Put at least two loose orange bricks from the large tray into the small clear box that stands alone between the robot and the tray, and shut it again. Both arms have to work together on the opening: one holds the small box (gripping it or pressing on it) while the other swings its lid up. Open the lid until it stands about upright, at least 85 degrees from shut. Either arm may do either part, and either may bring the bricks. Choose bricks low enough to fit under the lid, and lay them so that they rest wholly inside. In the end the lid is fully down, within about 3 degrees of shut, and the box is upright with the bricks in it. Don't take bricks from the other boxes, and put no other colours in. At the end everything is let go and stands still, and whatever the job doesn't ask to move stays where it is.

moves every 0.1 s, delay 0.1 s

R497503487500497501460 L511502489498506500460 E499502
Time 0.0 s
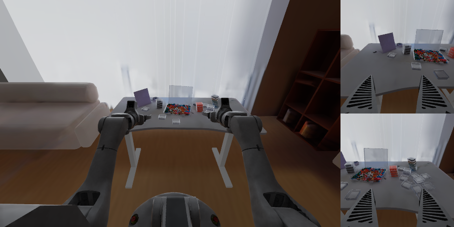C530 R568612443503542591600499497119e555595282 L453618438499544590600500502119e439594283 E500530

R494507474500493503460 L521504478496511501460
R497512469499493503460 L521507475495512501477
R497514468499493502460 L521508474494512501500
R495513467499492503460 L521508473494513502500
R496513469499493503460 L520507475495512502500
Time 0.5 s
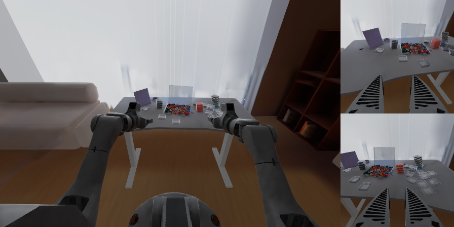C530 R564615429488541590599505511026e561600272 L465620426517551584598500480075e432593281 E500530

R496512469498493502473 L519507475495512502500
R495511467497492502495 L523507473495513502500
R496511469496492502500 L520506475495512503500
R496512469496493502500 L520506474495512503500
R495512467496493502500 L521504475496513503500
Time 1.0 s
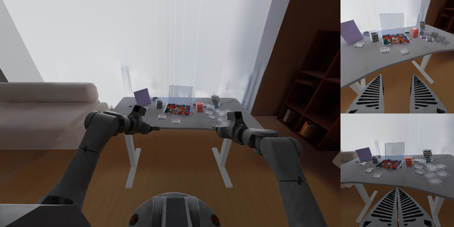C530 R561619414474544586597510524000e569602261 L477623413533559573591500458075e422590281 E500530

R495513468496492502500 L519503477497512503500
R495513469496492501500 L518503477496512503500
R495512468496493501500 L522504475496513503500
R495511469496493502500 L519502478497512504500
R495512468495493501500 L519502477497512504500
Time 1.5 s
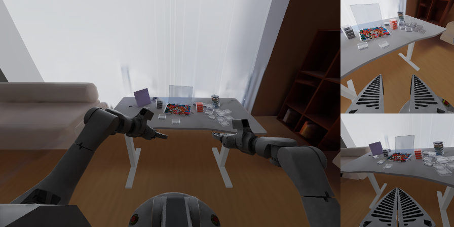C530 R558624398461547579592516536000e576603252 L489626400546566560579501438075e415584284 E500530

R495512467495492501500 L520502476497512504500
R495511469496492501500 L519502478497512504500
R496511469496493501500 L520502478497512504500e489480515
R495509468496493501500 L520502478497512504500
R495509469496493501500 L516501482498511505500
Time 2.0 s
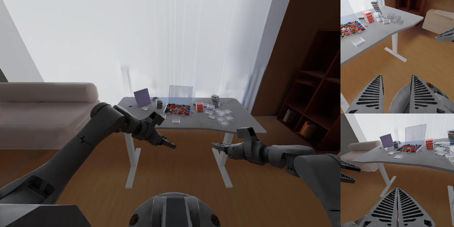C530 R555628382450552569586521547000e584601244 L501629386553573543563501422075e411576290 E500530

R495510469496493500500 L519500480499512504500
R494510468497492500500 L521501478498513504500
R494509470497492501500 L521500479499513504500
R495510470496497500500 L520498482500512504500
R496510470496501500500 L521500481499512505500
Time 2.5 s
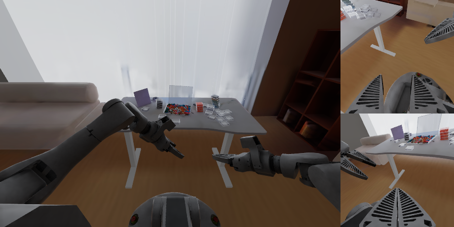C530 R552633367442555560580524555000e589599236 L512632373555579527543501410075e411569298 E500530

R494509470496502501500 L519498483500511504500
R496507480497501501500 L511495493501506502500
R497506484497501501500 L511497494500506502500e503487511
R498505484 L512499490500507502500e504486513
R497505485498501500500 L510496495501505502500
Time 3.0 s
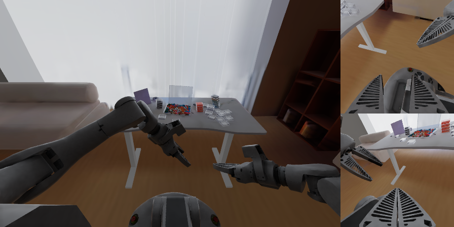C530 R550636357443558559581528552000e587598228 L520633365555582517529501404075e413563304 E500530

R498505488 L507498496501504502500
R499504490498501500500 L507498496501504501500
R500503492 L506499496500503501500
R499503493e503497492 L506499497500503501500
R499503493e503496492 L505499497
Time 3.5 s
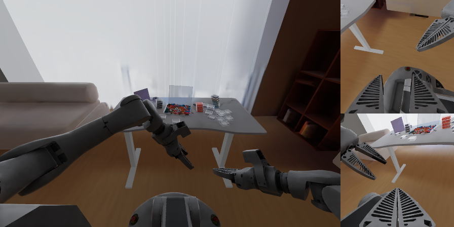C530 R549637352444559558582529550000e586597223 L523634363553584514523502403075e415560307 E500530

R500502494499501500500 L505498498501502501500
R500501494 L505499496500503501500e502492506
R499501495 L504498498e501491505
R500501497 L500497504
L499499503
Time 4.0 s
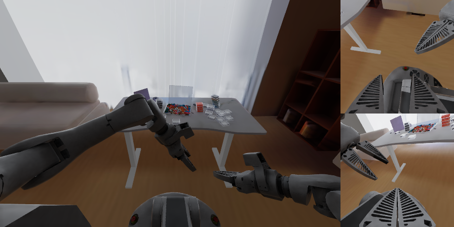C530 R549638350444559558582529549000e586597221 L525633361553584512520501402075e416559309 E500530

L499500502
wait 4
B505502499
B510503498
B514505498
B518506497
B519507497
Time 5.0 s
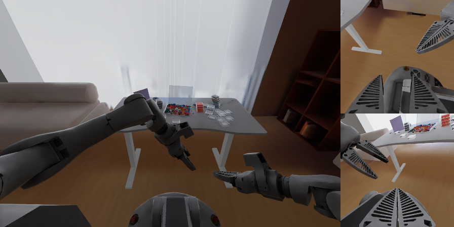C530 R549638351444559558582529549000e586597221 L524633362553584512520502402075e416558310 E500530

B520508496
B520508496
B521508496
B521508496
B521508496
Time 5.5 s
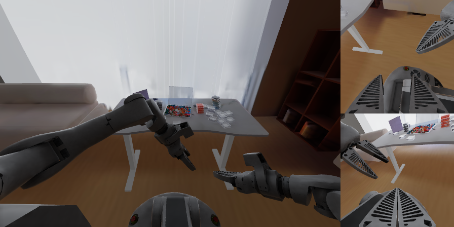C530 R546635352445559559582529548000e582594222 L522631363553584512519502402075e413555312 E500530

B520508496
B520508497
B520508497
B520508496
B521508496
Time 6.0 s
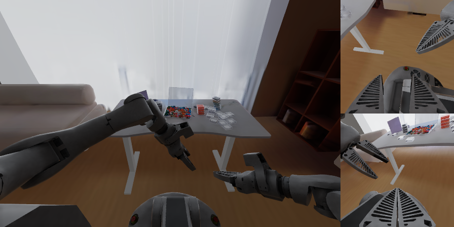C530 R548636351445559559583529548000e584595221 L524631363553584512519502402075e415556312 E500530

B521508496
B521508496
B521508496
B520508496
B520508497
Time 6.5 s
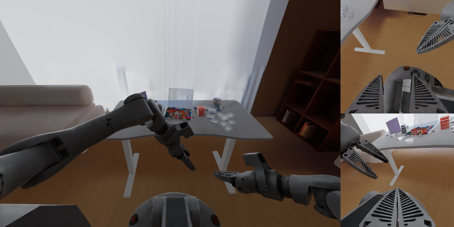C530 R552636352445559559583529548000e587594222 L527631364553584512519502402075e418556313 E500530

B520508496
B520508496
B520508496
B521508496
B521508497
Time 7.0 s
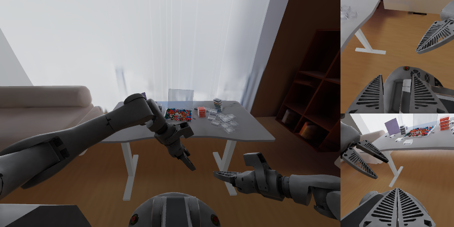C530 R545632351445559559583529548000e580590221 L521627363553584511518502402075e411552313 E500530

B521508497
B520508496
B520508496
B520508496
B520509496
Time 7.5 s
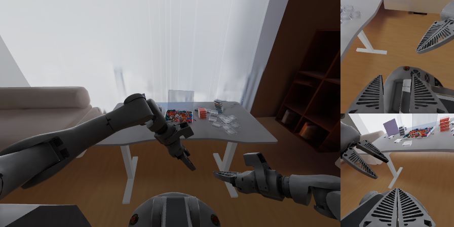C530 R549634350445559558582529548000e585593220 L524630361553584512519502402075e415555310 E500530

B521509496
B521509496
B521508497
B520508496
B520508496
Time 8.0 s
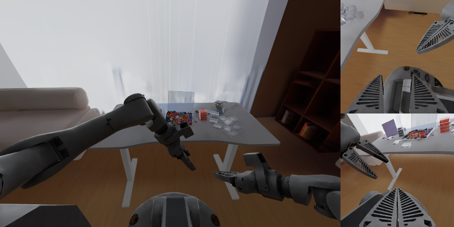C530 R551636351445559559583529548000e585595220 L527632362553584511518502402075e417556312 E500530

B520508496
B520508496
B521508497
B521508497
B521508496
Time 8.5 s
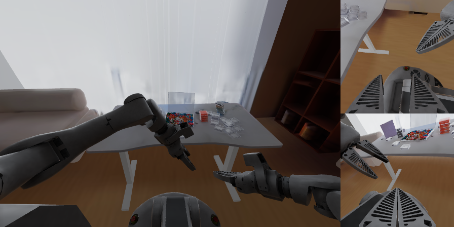C531 R548638351445559559583529548000e584596221 L524633363553584512519502402075e415558312 E500530

B520508496
B520508496
B520508496
B520508496
B520508496
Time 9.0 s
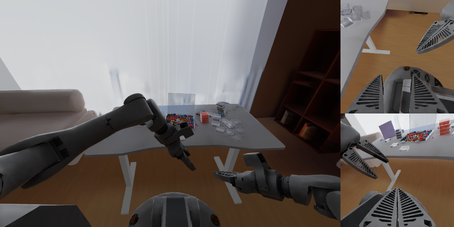C530 R549636349445559558582529549000e586594219 L525631361553584512519502402075e416556310 E500530

B520508496
B521508496
B521508497
B521509497
B521509496
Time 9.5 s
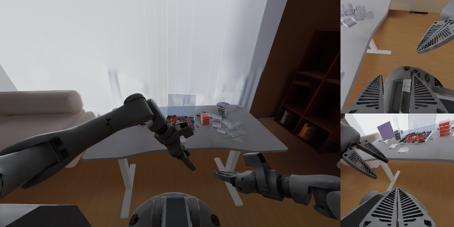C531 R551638353444559558582529549000e588596223 L527633364553584512520502402075e418558312 E500530

B520509496
B520508496
B520508496
B520508496
B520508496
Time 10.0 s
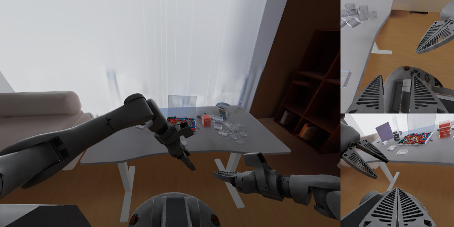C530 R547635353445559558582529549000e584594223 L523630364553584512519502402075e414555313 E500530

B520508497
B520508497
B521508496
B521508496
B521508496
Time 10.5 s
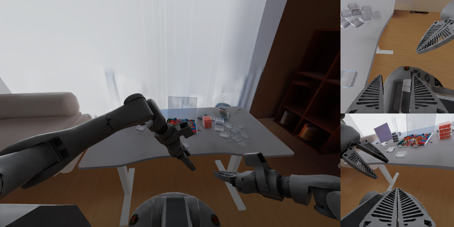C530 R547635354445559559583529548000e582594224 L522631366553584511518502402075e413555316 E500530

B521508496
B520508496
B520508496
B520509497
B520509496
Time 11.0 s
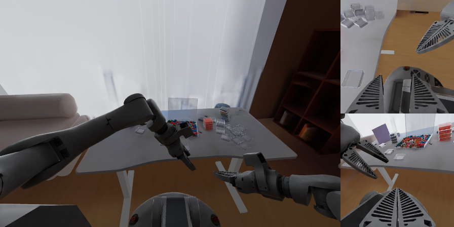C530 R549633349445559559583529548000e584592218 L525629360553584512518502402075e416553310 E500530

B520509496
B520508496
B520508496
B520508496
B521508496
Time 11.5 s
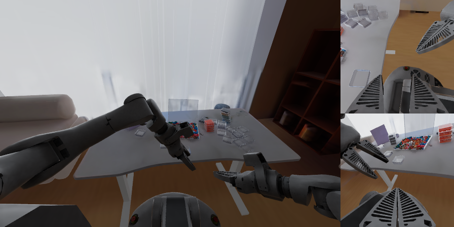C530 R546636358444559558582529550000e584594228 L522631369553584513521502402075e414556316 E500530

B521508497
B521508497
B520508496
B520508496
B520508496
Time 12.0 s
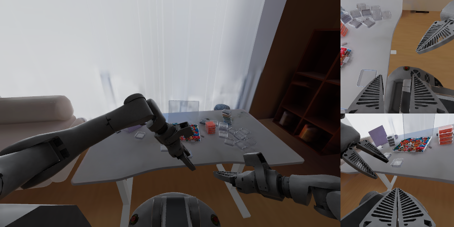C530 R544635351444559558582529549000e581593221 L520630362553584512520502402075e411555310 E500530

B520509496
B520509496
B520509496
B520508497
B521508497
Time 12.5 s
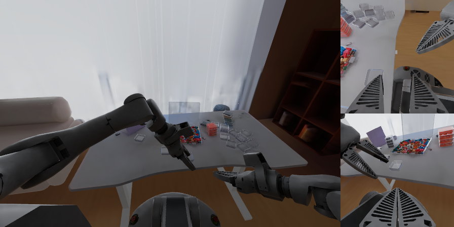C530 R546633352445559559583529548000e582592222 L522629364553584512518502402075e413553314 E500530

B521508496
B521508496
B520508496
B520508496
B520508496
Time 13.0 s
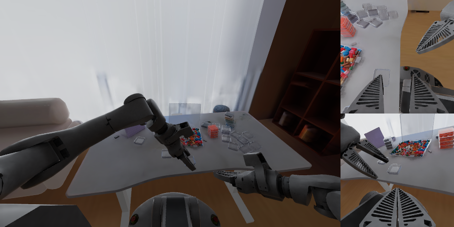C530 R549640352444559558582529549000e586599222 L524636364553584512520502402075e416561311 E500530

B520508496
B520509496
B520509496
B520509497
B520508497
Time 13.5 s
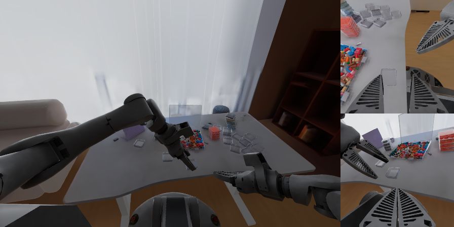C530 R545634351445559559583529548000e581593221 L521630363553584512519502402075e412555312 E500530

B520508496
B520508496
B520508496
B516507497
B511505499
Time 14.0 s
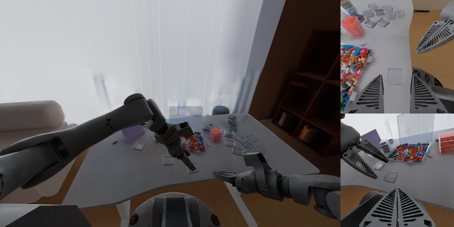C530 R550635351444559558582529549000e586594220 L526630362553584512519502402075e417555310 E500530

B507504499
hold
hold
hold
hold
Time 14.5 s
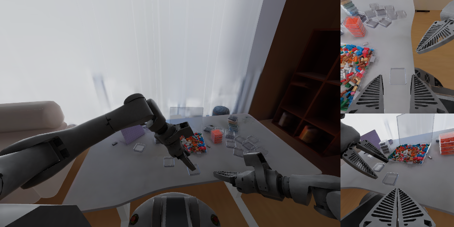C530 R546636351445559559583529547000e580595220 L522632363553584511518502402075e413557313 E500530

hold
R491505503500500500507 L503509499
R483510506 L505519498
R481511508 L506525497500501500495
R483509508 L505523497500501500495
R489504506 L503514498
R491503506 L502509498
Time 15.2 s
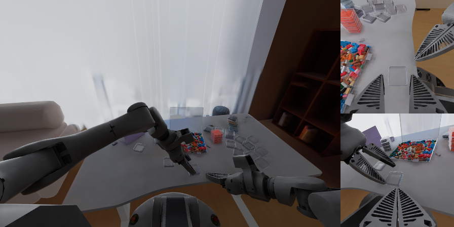C530 R538641353445560559583530547000e577596221 L524640362553584511517502402070e414560312 E500530

R490505506 L501508499
R491505506 L501507499
R493503506 L502506499
R496501504 L502504499
R499499503 L501502498
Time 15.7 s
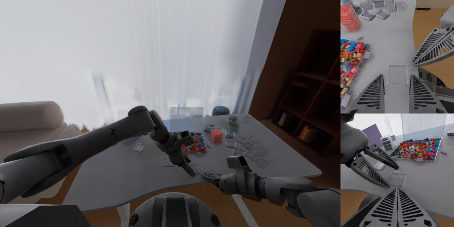C530 R534644354445560559583530547000e575597222 L524643362553584511517502402070e414561311 E500530

R500499502 L501501499e499497501
R500499502 L501501499500500500495e499497502
R500499502 L500499501500500500495
R500499502 L500500501500500500494
L500500500500500500494
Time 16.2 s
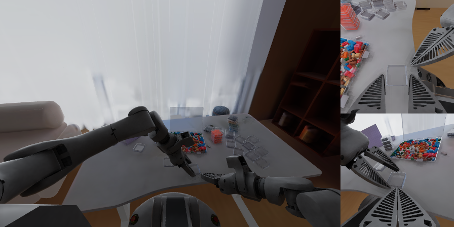C530 R534644354445559559583530547000e575597222 L524644362553584511517502402063e414560312 E500530

L501499499500500500494
L501499499500500500494
L501500500500500500494
L500500500500500500494
L500500500500500500495
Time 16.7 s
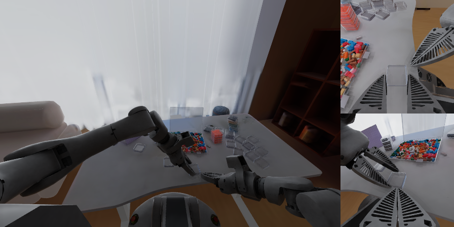C530 R534644355445559559583529547000e574597222 L524643362553584511517502401056e415560312 E500530

L500500500500500500495
L500498500494500499507
L500495500488500498500
L501494502490500498500
L501493503489500497500
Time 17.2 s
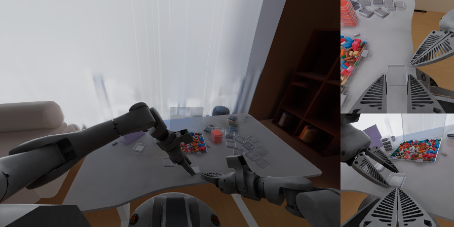C530 R534644355445559559583529547000e574597222 L524642362554584502518491402056e418556315 E500530

L502494501484500497500
L501493504485500497500
L502493504488500497500
L502495504494500498500
L503496502e505492505
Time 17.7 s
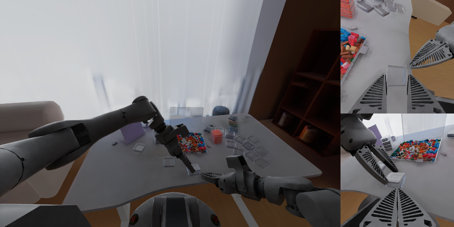C530 R534644355445559559583529547000e574597222 L523641363557580483517468407056e424550321 E500530

L502498499e501494503
L499498504
L499500502
hold
hold
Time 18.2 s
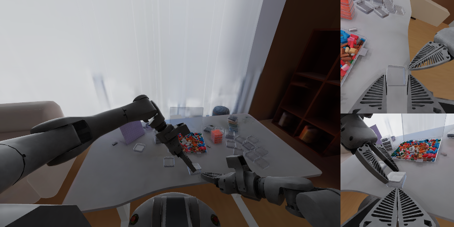C530 R534644355445559559583529547000e574597223 L524640363558580483517468407056e425549322 E500530

R496500505500500500509 L499502501500500500509
R492500510 L499504500
R494500509 L500503499
R497501505 L500503499
R499502502 L500502499
R501502500 L501502498e501495502
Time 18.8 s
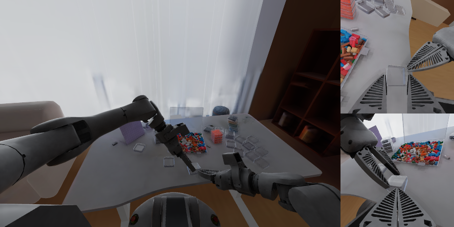C530 R531643359445559560583529548000e573598226 L524641364558580483517468407056e423550321 E500530

R501502499 L501502496504501494524e484506491
L500501496507501487524
R500499499 L497506493507501485512
R499499499 L496509492507502485500
R499499500 L497508493508502485500
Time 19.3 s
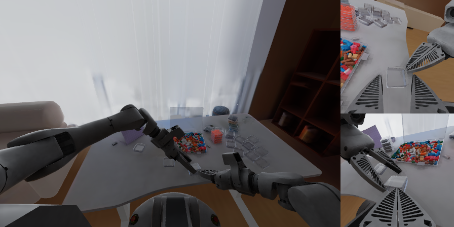C530 R532643359446559559583529547000e573598226 L524641363573568490509477403079e414556314 E500530

R499498501 L497507494508501485500
R499498500 L498506493507501484500
R499498500 L498507494507501484500
R499499500 L498507495507501485500
R499498500 L498506496507501485500
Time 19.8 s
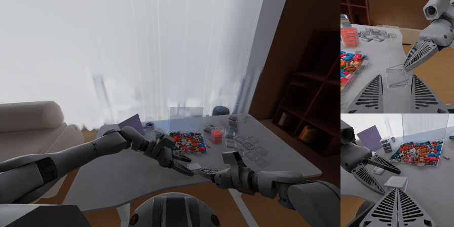C530 R532643359446559559583529547000e573599227 L522643363589546498502491400079e408565304 E500530

R498499500 L501503496504501490495
L503502495501501497495
L503499497499501499495
L502499497499500499495
L502499498500500500495
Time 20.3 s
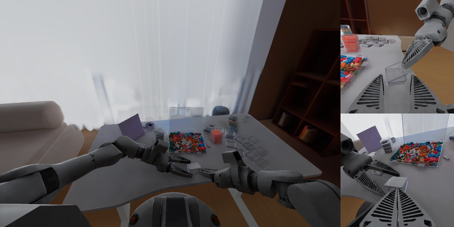C530 R531643359446559559583529547000e573599227 L522644362592539498501494400070e410569302 E500530

L502499499500500500495
L500501499499500500495
L500502499499500500495
L501500499500500500495
L501499499500500500495
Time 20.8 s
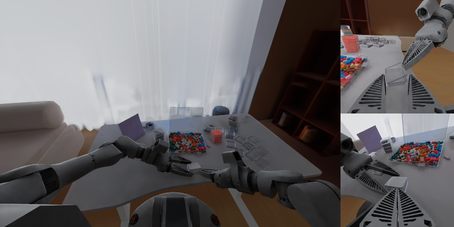C530 R531643359445559559583529547000e573599227 L523644362592538498501494400060e410569302 E500530

L500500499500500500495
L499501500500500500495
L499501500500500500495
L499501500500500500495
L500501500500500500509
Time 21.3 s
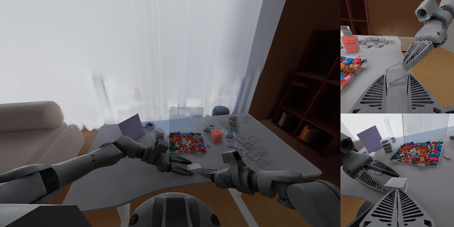C530 R531643359445559559583529547000e573599228 L523644362592538498501494400056e410569302 E500530

R498497502
R496495504
R493492507
R491491508
R490489509e502502511
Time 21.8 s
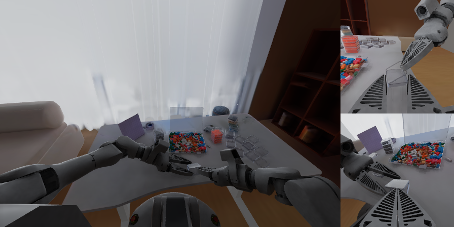C530 R529641361446560559583529547000e573600230 L523644362593538499501494400057e410569302 E500530

R490488509e502502512
R494490510
R495492510
R496494508
R497496507 L500501499500500500509
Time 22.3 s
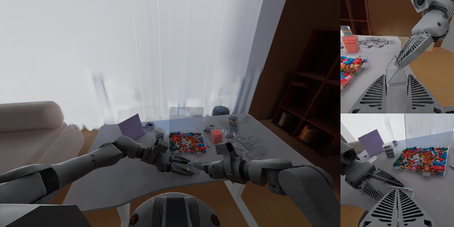C530 R525637365446560559583529547000e572601236 L523644362593538499501494400058e410569302 E500530

R498497507 Le500495504
R499497508 Le500495504
R499498507e507499507 L497501502
R500499507e508499506 L498501501
R502500507 L498501501
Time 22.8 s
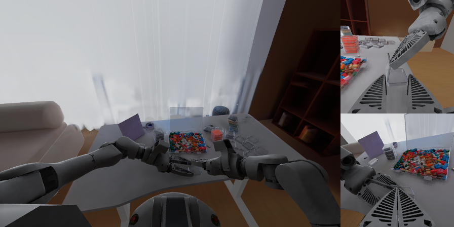C530 R524636368445560559583530547000e573601239 L523644362593537499501493400058e410568303 E500530

R502499506 L498501501
R502498504
R502499503 L499501501501501501522
R502499502 L499501500501501501522
R501499502 L501498500500500500512
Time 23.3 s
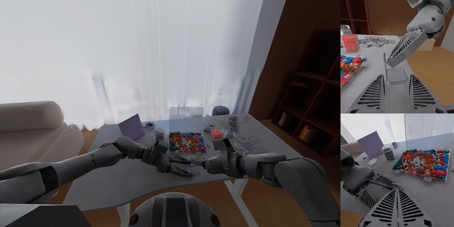C530 R524636369445560559583530547000e574601241 L522645362592539499501494400078e410568303 E500530

R501499502 L501498500
hold
hold
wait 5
R504500497500500500490 L495495499
R507500494 L489492497
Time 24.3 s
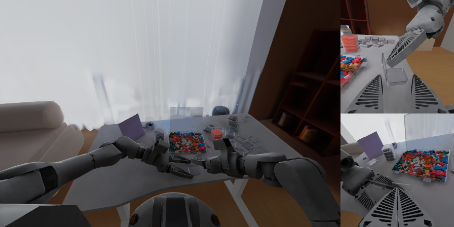C530 R525635369445559559583529547000e575601242 L522643362592538499501494400079e408566302 E500530

R506486492497501496500 L482491494500500505500
R504472492494502493500 L477491490501499510500
R502474496496502495500 L482493495501498508500
R504478507495502491500e545484549 L484497495501495505500
R499476517494503489500e536479570 L486497494501491504500
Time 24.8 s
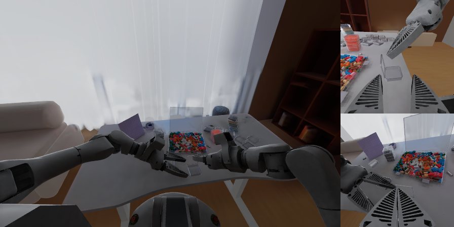C530 R525628368450565557586528543000e581598251 L515638360589546503505496400079e398560297 E500530

R497476521494502489500e528478572 L486501490500492503500
R496481531494503488500e520475578 L488502487500492503500
R496487541494504487500e513471580 L489500487500491502500
R497490548495504488500e509467576 L489500485500492502500
R498494550496504489527e511463566 L491501485500491503500
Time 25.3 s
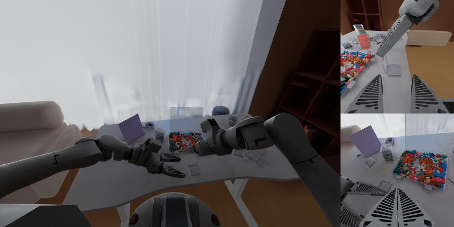C530 R519626378462578550590519539000e589590276 L510635356585549518521498402079e388555287 E500530

R496497546498504492527 L493499484500491503500
R496498542499504493517 L494500482500492503500
R490503537497503494500e496466544 L494500483500491503500
R491502540497503494500 L495499483500491503500
R489500539498503494500 L496499483500492502500
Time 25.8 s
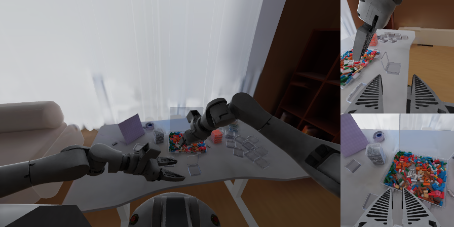C530 R516632396476586545594509532025e587574300 L508632350579552533538501407079e382549279 E500530

R485505531497502494500e471475533 L498501488499496501500
R486505528497501495500e473474529 L499503493e499503492
R488499527498502496500 L499502499e500506494
R489500520499501497500 L501507492
R490501511499500498500e487484513 L500504496
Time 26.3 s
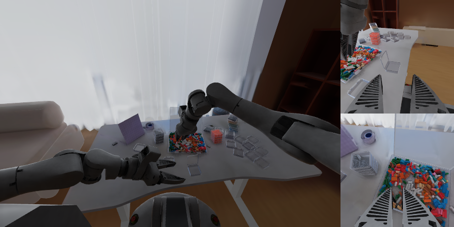C530 R511636409486590541596502528025e575564314 L507632348577553535541501409079e380548275 E500530

R492503507e492484511 L500502498
R494497513500500500500
R494499510
R494501505499500499500
R495503503 Le500506494
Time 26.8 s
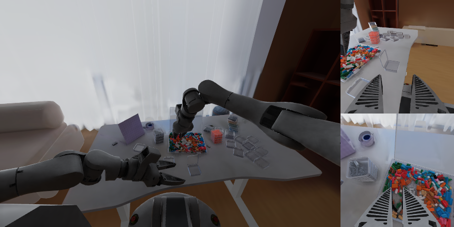C530 R509638413488591539596501528025e570559318 L507633348577553535541501409079e380548275 E500530

R495502503e495491505 Le501507494
R495502503e496490505 L501505494
R495498506
R496499503 L499498503
R497500500 L499498502
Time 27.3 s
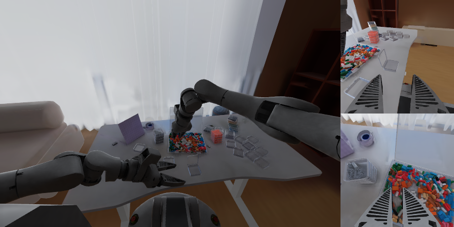C530 R508639415488591539596500528025e567557319 L507633347577553535541501409079e380549274 E500530

R497500499
R498500499
R498500499
R498500499
R498500499
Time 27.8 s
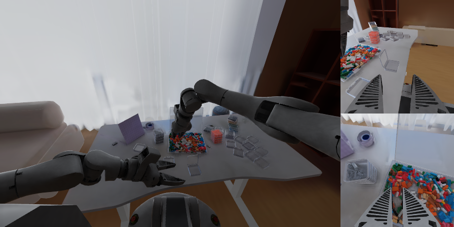C530 R508639415488591539596500528025e566557319 L507633347577553535541501409079e380549274 E500530

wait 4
R498505502
R496511505
R496513506
R495512506
R497509505
R498507505
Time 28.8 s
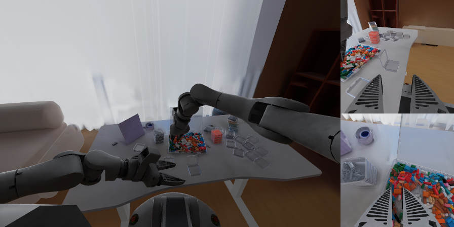C530 R506645417488592538596501529025e563557320 L507633347577553535541501409079e380549274 E500530

R500504503
R500502502
R501501501500500499495
R501501501500500499495
hold
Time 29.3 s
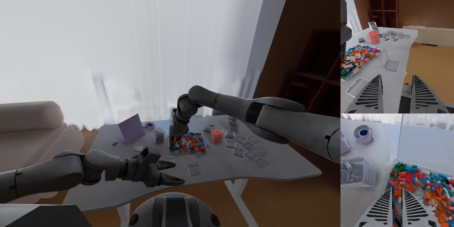C530 R505646418488592539596500529020e561557320 L507633347577553535541501409079e380549274 E500530

hold
R501500500500500500495
R501500500500500500495
R501500500500500500494
R501500500500500500495
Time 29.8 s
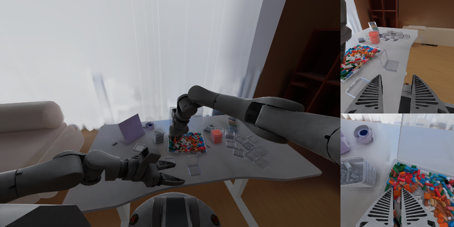C530 R505646418488592539596500529018e561557320 L507633347577553535541501409079e380549274 E500530

R501500500500500500495
R501496500500500500507
R501493500
R500483498
R500475497
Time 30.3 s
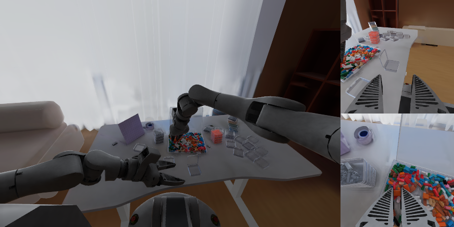C530 R506643417489592539596500529018e562556320 L507633347577553535541501409079e380549274 E500530

R501483498
R501494500
hold
hold
hold
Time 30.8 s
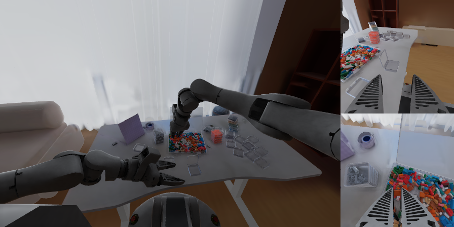C530 R506639417489592539596500529018e565556320 L507633347577553535541501409079e380549274 E500530

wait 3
R504495490
R508491480
R515492473
R517492470
R515494476
R515493476e542481498
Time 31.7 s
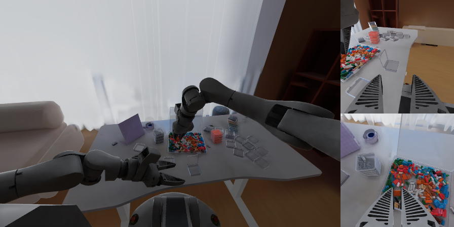C530 R510634404488592538595500530018e578557317 L507633347577553535541501409079e380549274 E500530

R517487475e548467499
R520476482503501500500
R518477480
R518483475e534469492
R517481477
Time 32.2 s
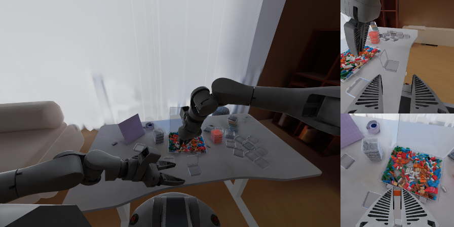C530 R517629387488592537595500531018e597546313 L507633347577553535541501409079e380549274 E500530

R515482477
R517489473501500500500
R517491473
R517499472
R516504472
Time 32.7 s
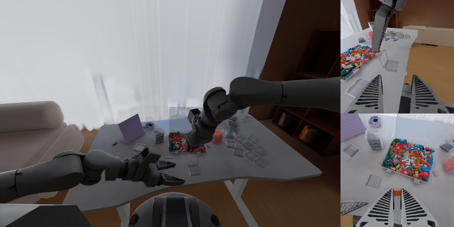C530 R524625372488592537595500532018e609537306 L507633347577553535541501409079e380549274 E500530

R515506475501500500500
R509517487
R505529496e503503495
R502533496e500502499
R499514504
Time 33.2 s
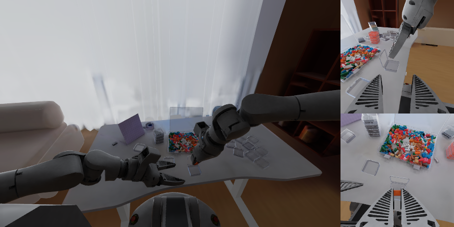C530 R528636364488592537595499532018e615537300 L507633347577553535541501409079e380549274 E500530

R499513503501500501500
R500516501
R501517499e498498503
R500514500e497494505
R498505507
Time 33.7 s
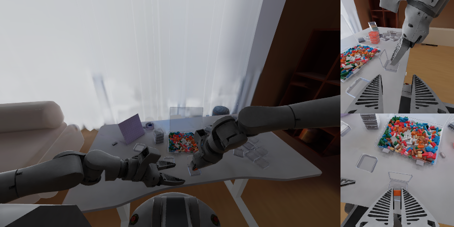C530 R528643364487592537595500533018e614538301 L507633347577553535541501409079e380549274 E500530

R499503505
R500504502
R500507501
R500508501e497494504
R500508501e497492505
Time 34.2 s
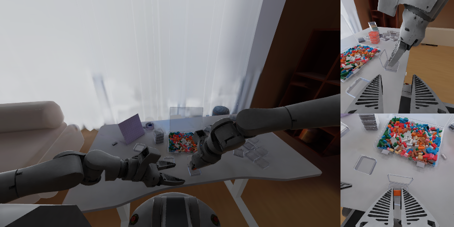C530 R528647364487592537595500533018e613537302 L507633347577553535541501409079e380549274 E500530

R498501507
R500501503
hold
R500501501500500500514
R500501501500500500506
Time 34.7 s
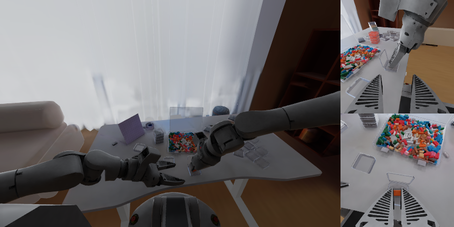C530 R527647365487592538595500533023e613536303 L507633347577553535541501409079e380549274 E500530

hold
hold
hold
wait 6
R500485500
R500471500
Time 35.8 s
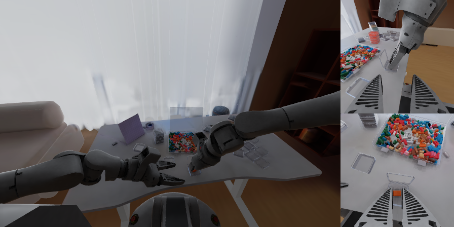C530 R527645365487592538595500532024e613534303 L507633347577553535541501409079e380549274 E500530

R501456499
R502447497
R505453513501498500500
R508463529e498470504
R510481535e493476509
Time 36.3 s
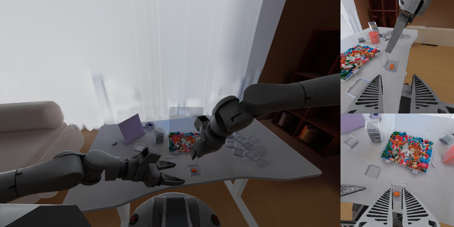C530 R529625369486592537594501533024e614525303 L507633347577553535541501409079e380549274 E500530

R508490539501498499500
R508499535
R505500521
R504507518
R505515524
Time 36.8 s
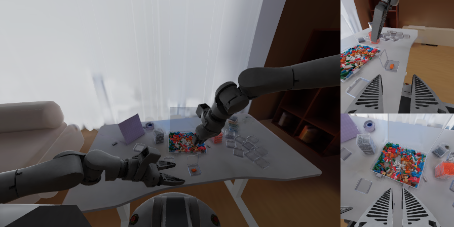C530 R532623385486591538594500535024e610520307 L507633347577553535541501409079e380549274 E500530

R506519528
R503512515
R503513513499498500500
R504516518
R505518517
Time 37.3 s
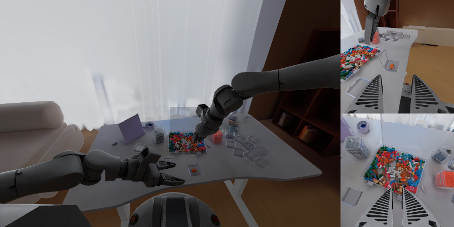C530 R535630398485591538593500536024e606523311 L507633347577553535541501409079e380549274 E500530

R503515513
R502510507
R501509505
R501508506
R501507505
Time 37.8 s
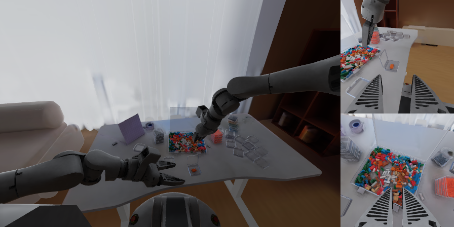C530 R536635404485591538593500536024e602526314 L507633347577553535541501409079e380549274 E500530

R501506503
R501506502
R501506502
R501506502
R501505502
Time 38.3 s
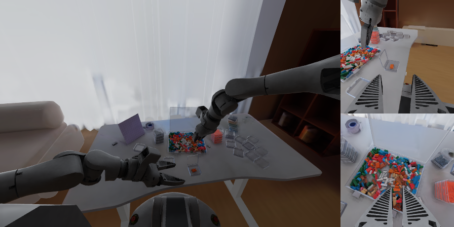C530 R537637407485591538593500536024e600527315 L507633347577553535541501409079e380549274 E500530

R501504500
R500503498e500506500
R500502497
R503504496
R503502497
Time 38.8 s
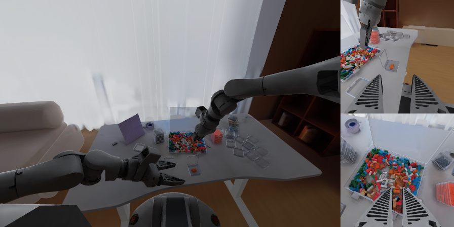C530 R536638407485591538593500536024e600529316 L507633347577553535541501409079e380549274 E500530

R502501497
R501501498
hold
hold
hold
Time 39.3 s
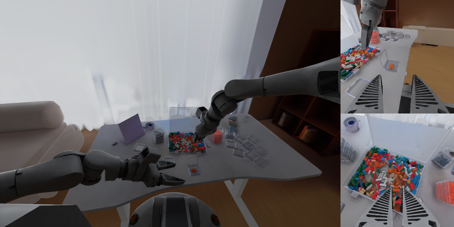C530 R537639407485592537593500536024e599529316 L507633347577553535541501409079e380549274 E500530

hold
R498506502
R497511503500502500500
R495514504500503500500
R494513505501504500500
R495511505
R495509504
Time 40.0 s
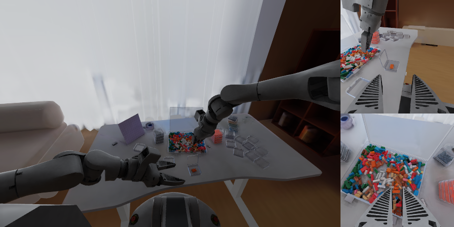C530 R536645408488592538595499532024e597532317 L507633347577553535541501409079e380549274 E500530

R497505504
R498502503
R498501502
R498501502
R499500502
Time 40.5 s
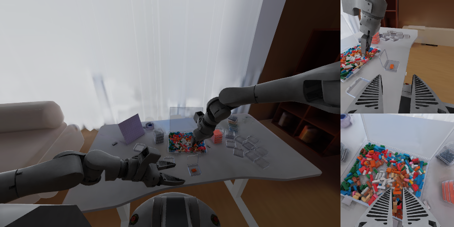C530 R536647408488592538595499532024e596534317 L507633347577553535541501409079e380549274 E500530

R499500502
R499500503500500500495
R499500503500500501495
R499500500500500500494
R500500499500500500494
R500500500500500500494
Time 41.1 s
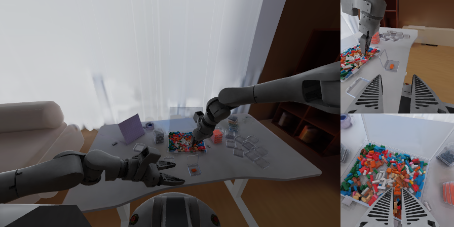C530 R535646409487592538595500532018e596534317 L507633347577553535541501409079e380549274 E500530

R500500500500500500495
R500500500500500500495
R500496500500500500507
R500492500
R501483498
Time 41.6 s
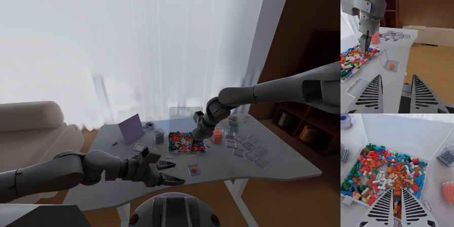C530 R535645409487592538595500532018e596533317 L507633347577553535541501409079e380549274 E500530

R502475497
R501481500
R501491501
R500498500e501504499
Re501504499
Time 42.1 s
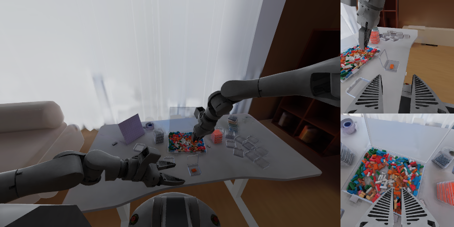C530 R535638409487591539595500532018e598530317 L507633347577553535541501409079e380549274 E500530

R503502498
R503501499
hold
hold
hold
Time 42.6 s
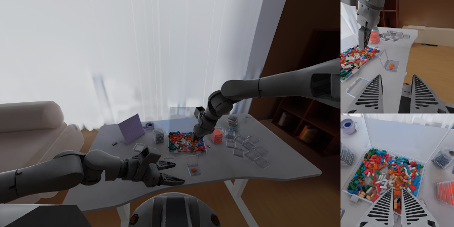C530 R536639408488592538595500532018e598531316 L507633347577553535541501409079e380549274 E500530

hold
hold
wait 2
R498494490
R497489480
R495482474
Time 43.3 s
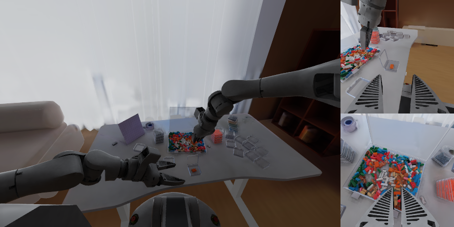C530 R535638403488592537594499533018e600530315 L507633347577553535541501409079e380549274 E500530

R495479473
R495482478
R495482477
R495481473
R495480472
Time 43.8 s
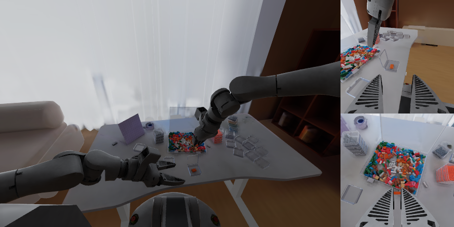C530 R533630388488592537594499533018e608527309 L507633347577553535541501409079e380549274 E500530

R497487484
R496491482
R495491472
R494491466
R497494481
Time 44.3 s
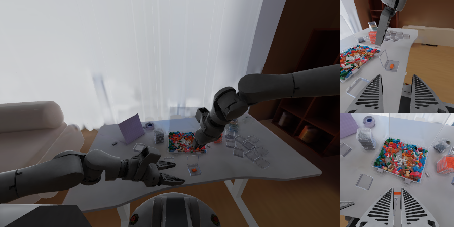C530 R531624375488592538594499533018e613525304 L507633347577553535541501409079e380549274 E500530

R497500480
R496505471e507495492
R495507466e507494492
R495513485
R497526495
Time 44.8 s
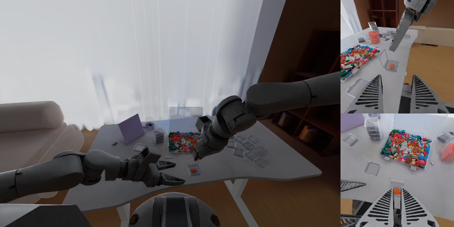C530 R529628363488591539594499533018e616525301 L507633347577553535541501409079e380549274 E500530

R498532495
R498521496
R498517499e496497505
R499518501e495496506
R498512506
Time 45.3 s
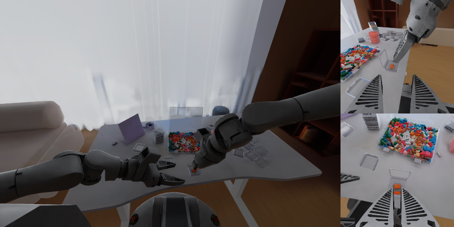C530 R529640361488592537595499533018e615528302 L507633347577553535541501409079e380549274 E500530

R498511504
R499511501
R499507500
R499505500e497492504
R499506501e496491505
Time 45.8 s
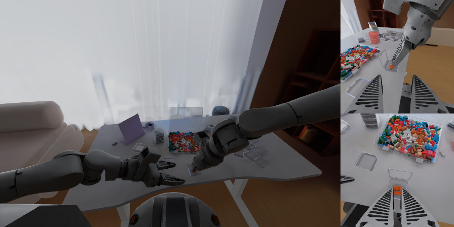C530 R529645361488592537595499533018e613529304 L507633347577553535541501409079e380549274 E500530

R498502506
R499505504
R499506502
R500505501
R500502501e498493503
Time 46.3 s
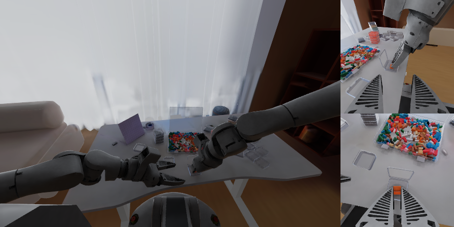C530 R528647362488592538595499533018e612528305 L507633347577553535541501409079e380549274 E500530

Re498492503
R498498503501500501514
R499499502500500501506
hold
hold
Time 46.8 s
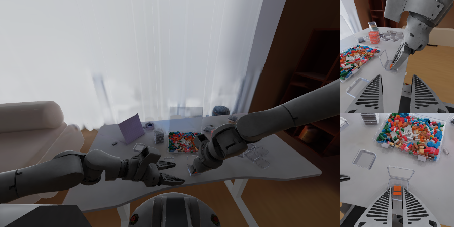C530 R528647363487592538595500533025e612526306 L507633347577553535541501409079e380549274 E500530

hold
hold
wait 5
R500486499
R500472499
R500455500
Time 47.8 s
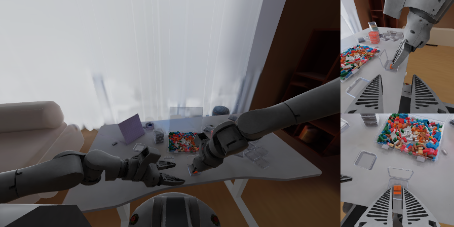C530 R528642362487592537595500532024e612523305 L507633347577553535541501409079e380549274 E500530

R500445501
R498453520
R497465537
R497485541e484483515
R497500538e481491517
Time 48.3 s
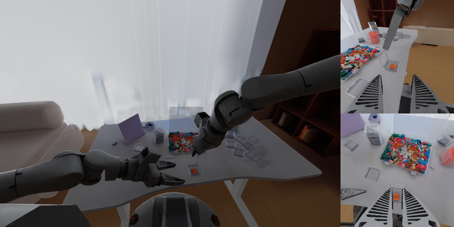C530 R527624372486592538595501532024e611514306 L507633347577553535541501409079e380549274 E500530

R497506534
R498519519
R499532505
R500524497
R500510494
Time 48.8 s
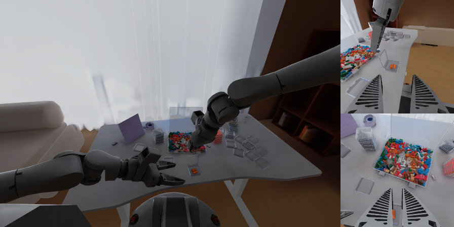C530 R527632381487592538595500533024e606515311 L507633347577553535541501409079e380549274 E500530

R500502492
R502501490
R503501488
R504500487
R503501485
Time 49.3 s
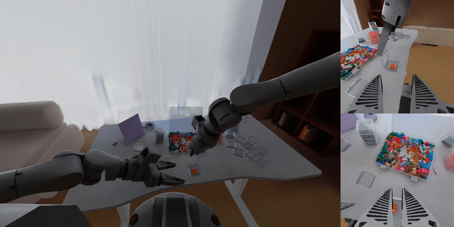C530 R528634374487592537594500533024e608516309 L507633347577553535541501409079e380549274 E500530

R503501484
R503504484
R503506485
R503509485
R503512486
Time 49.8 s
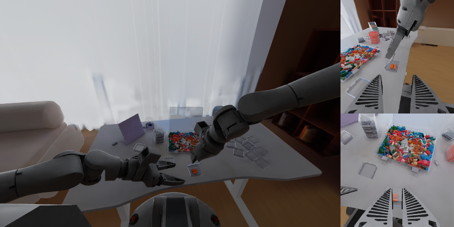C530 R529636366487592538594500533024e613517304 L507633347577553535541501409079e380549274 E500530

R510502491502494501500e513494485
R518490495504487502500e524488471
R526476508505485502525
R533472514505485502525
R534472519505485503514
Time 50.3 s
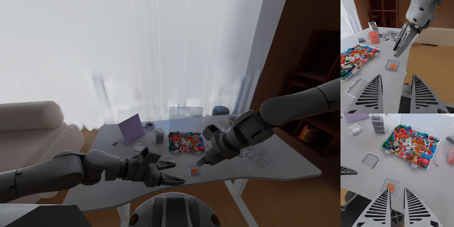C530 R538633364476589538585500553046e621515293 L507633347577553535541501409079e380549274 E500530

R533473520505486503500
R521483514503493501500
R508492507
R501499501
hold
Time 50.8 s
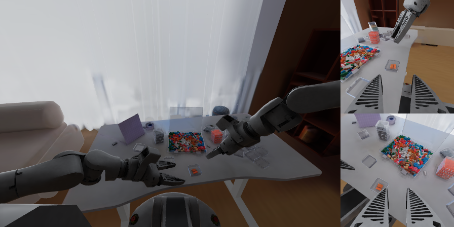C530 R546626369469587538578500563049e627514282 L507633347577553535541501409079e380549274 E500530

hold
hold
hold
hold
hold
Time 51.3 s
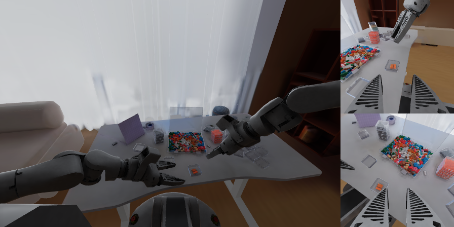C530 R546626369469587538578500563049e627514282 L507633347577553535541501409079e380549274 E500530

hold
hold
hold
hold
hold
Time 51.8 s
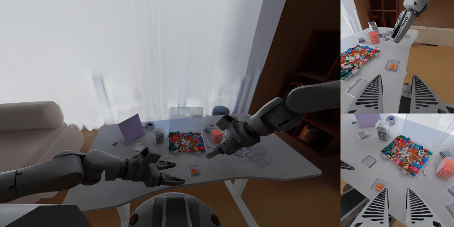C530 R546626369469587538577500563049e627514282 L507633347577553535541501409079e380549274 E500530

hold
hold
hold
hold
hold
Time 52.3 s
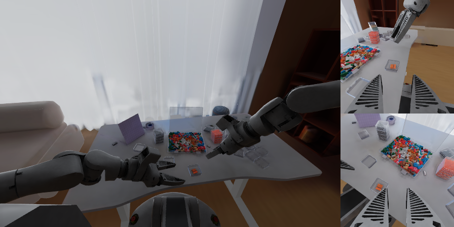C530 R546626369469587538577500563049e627514282 L507633347577553535541501409079e380549274 E500530

done
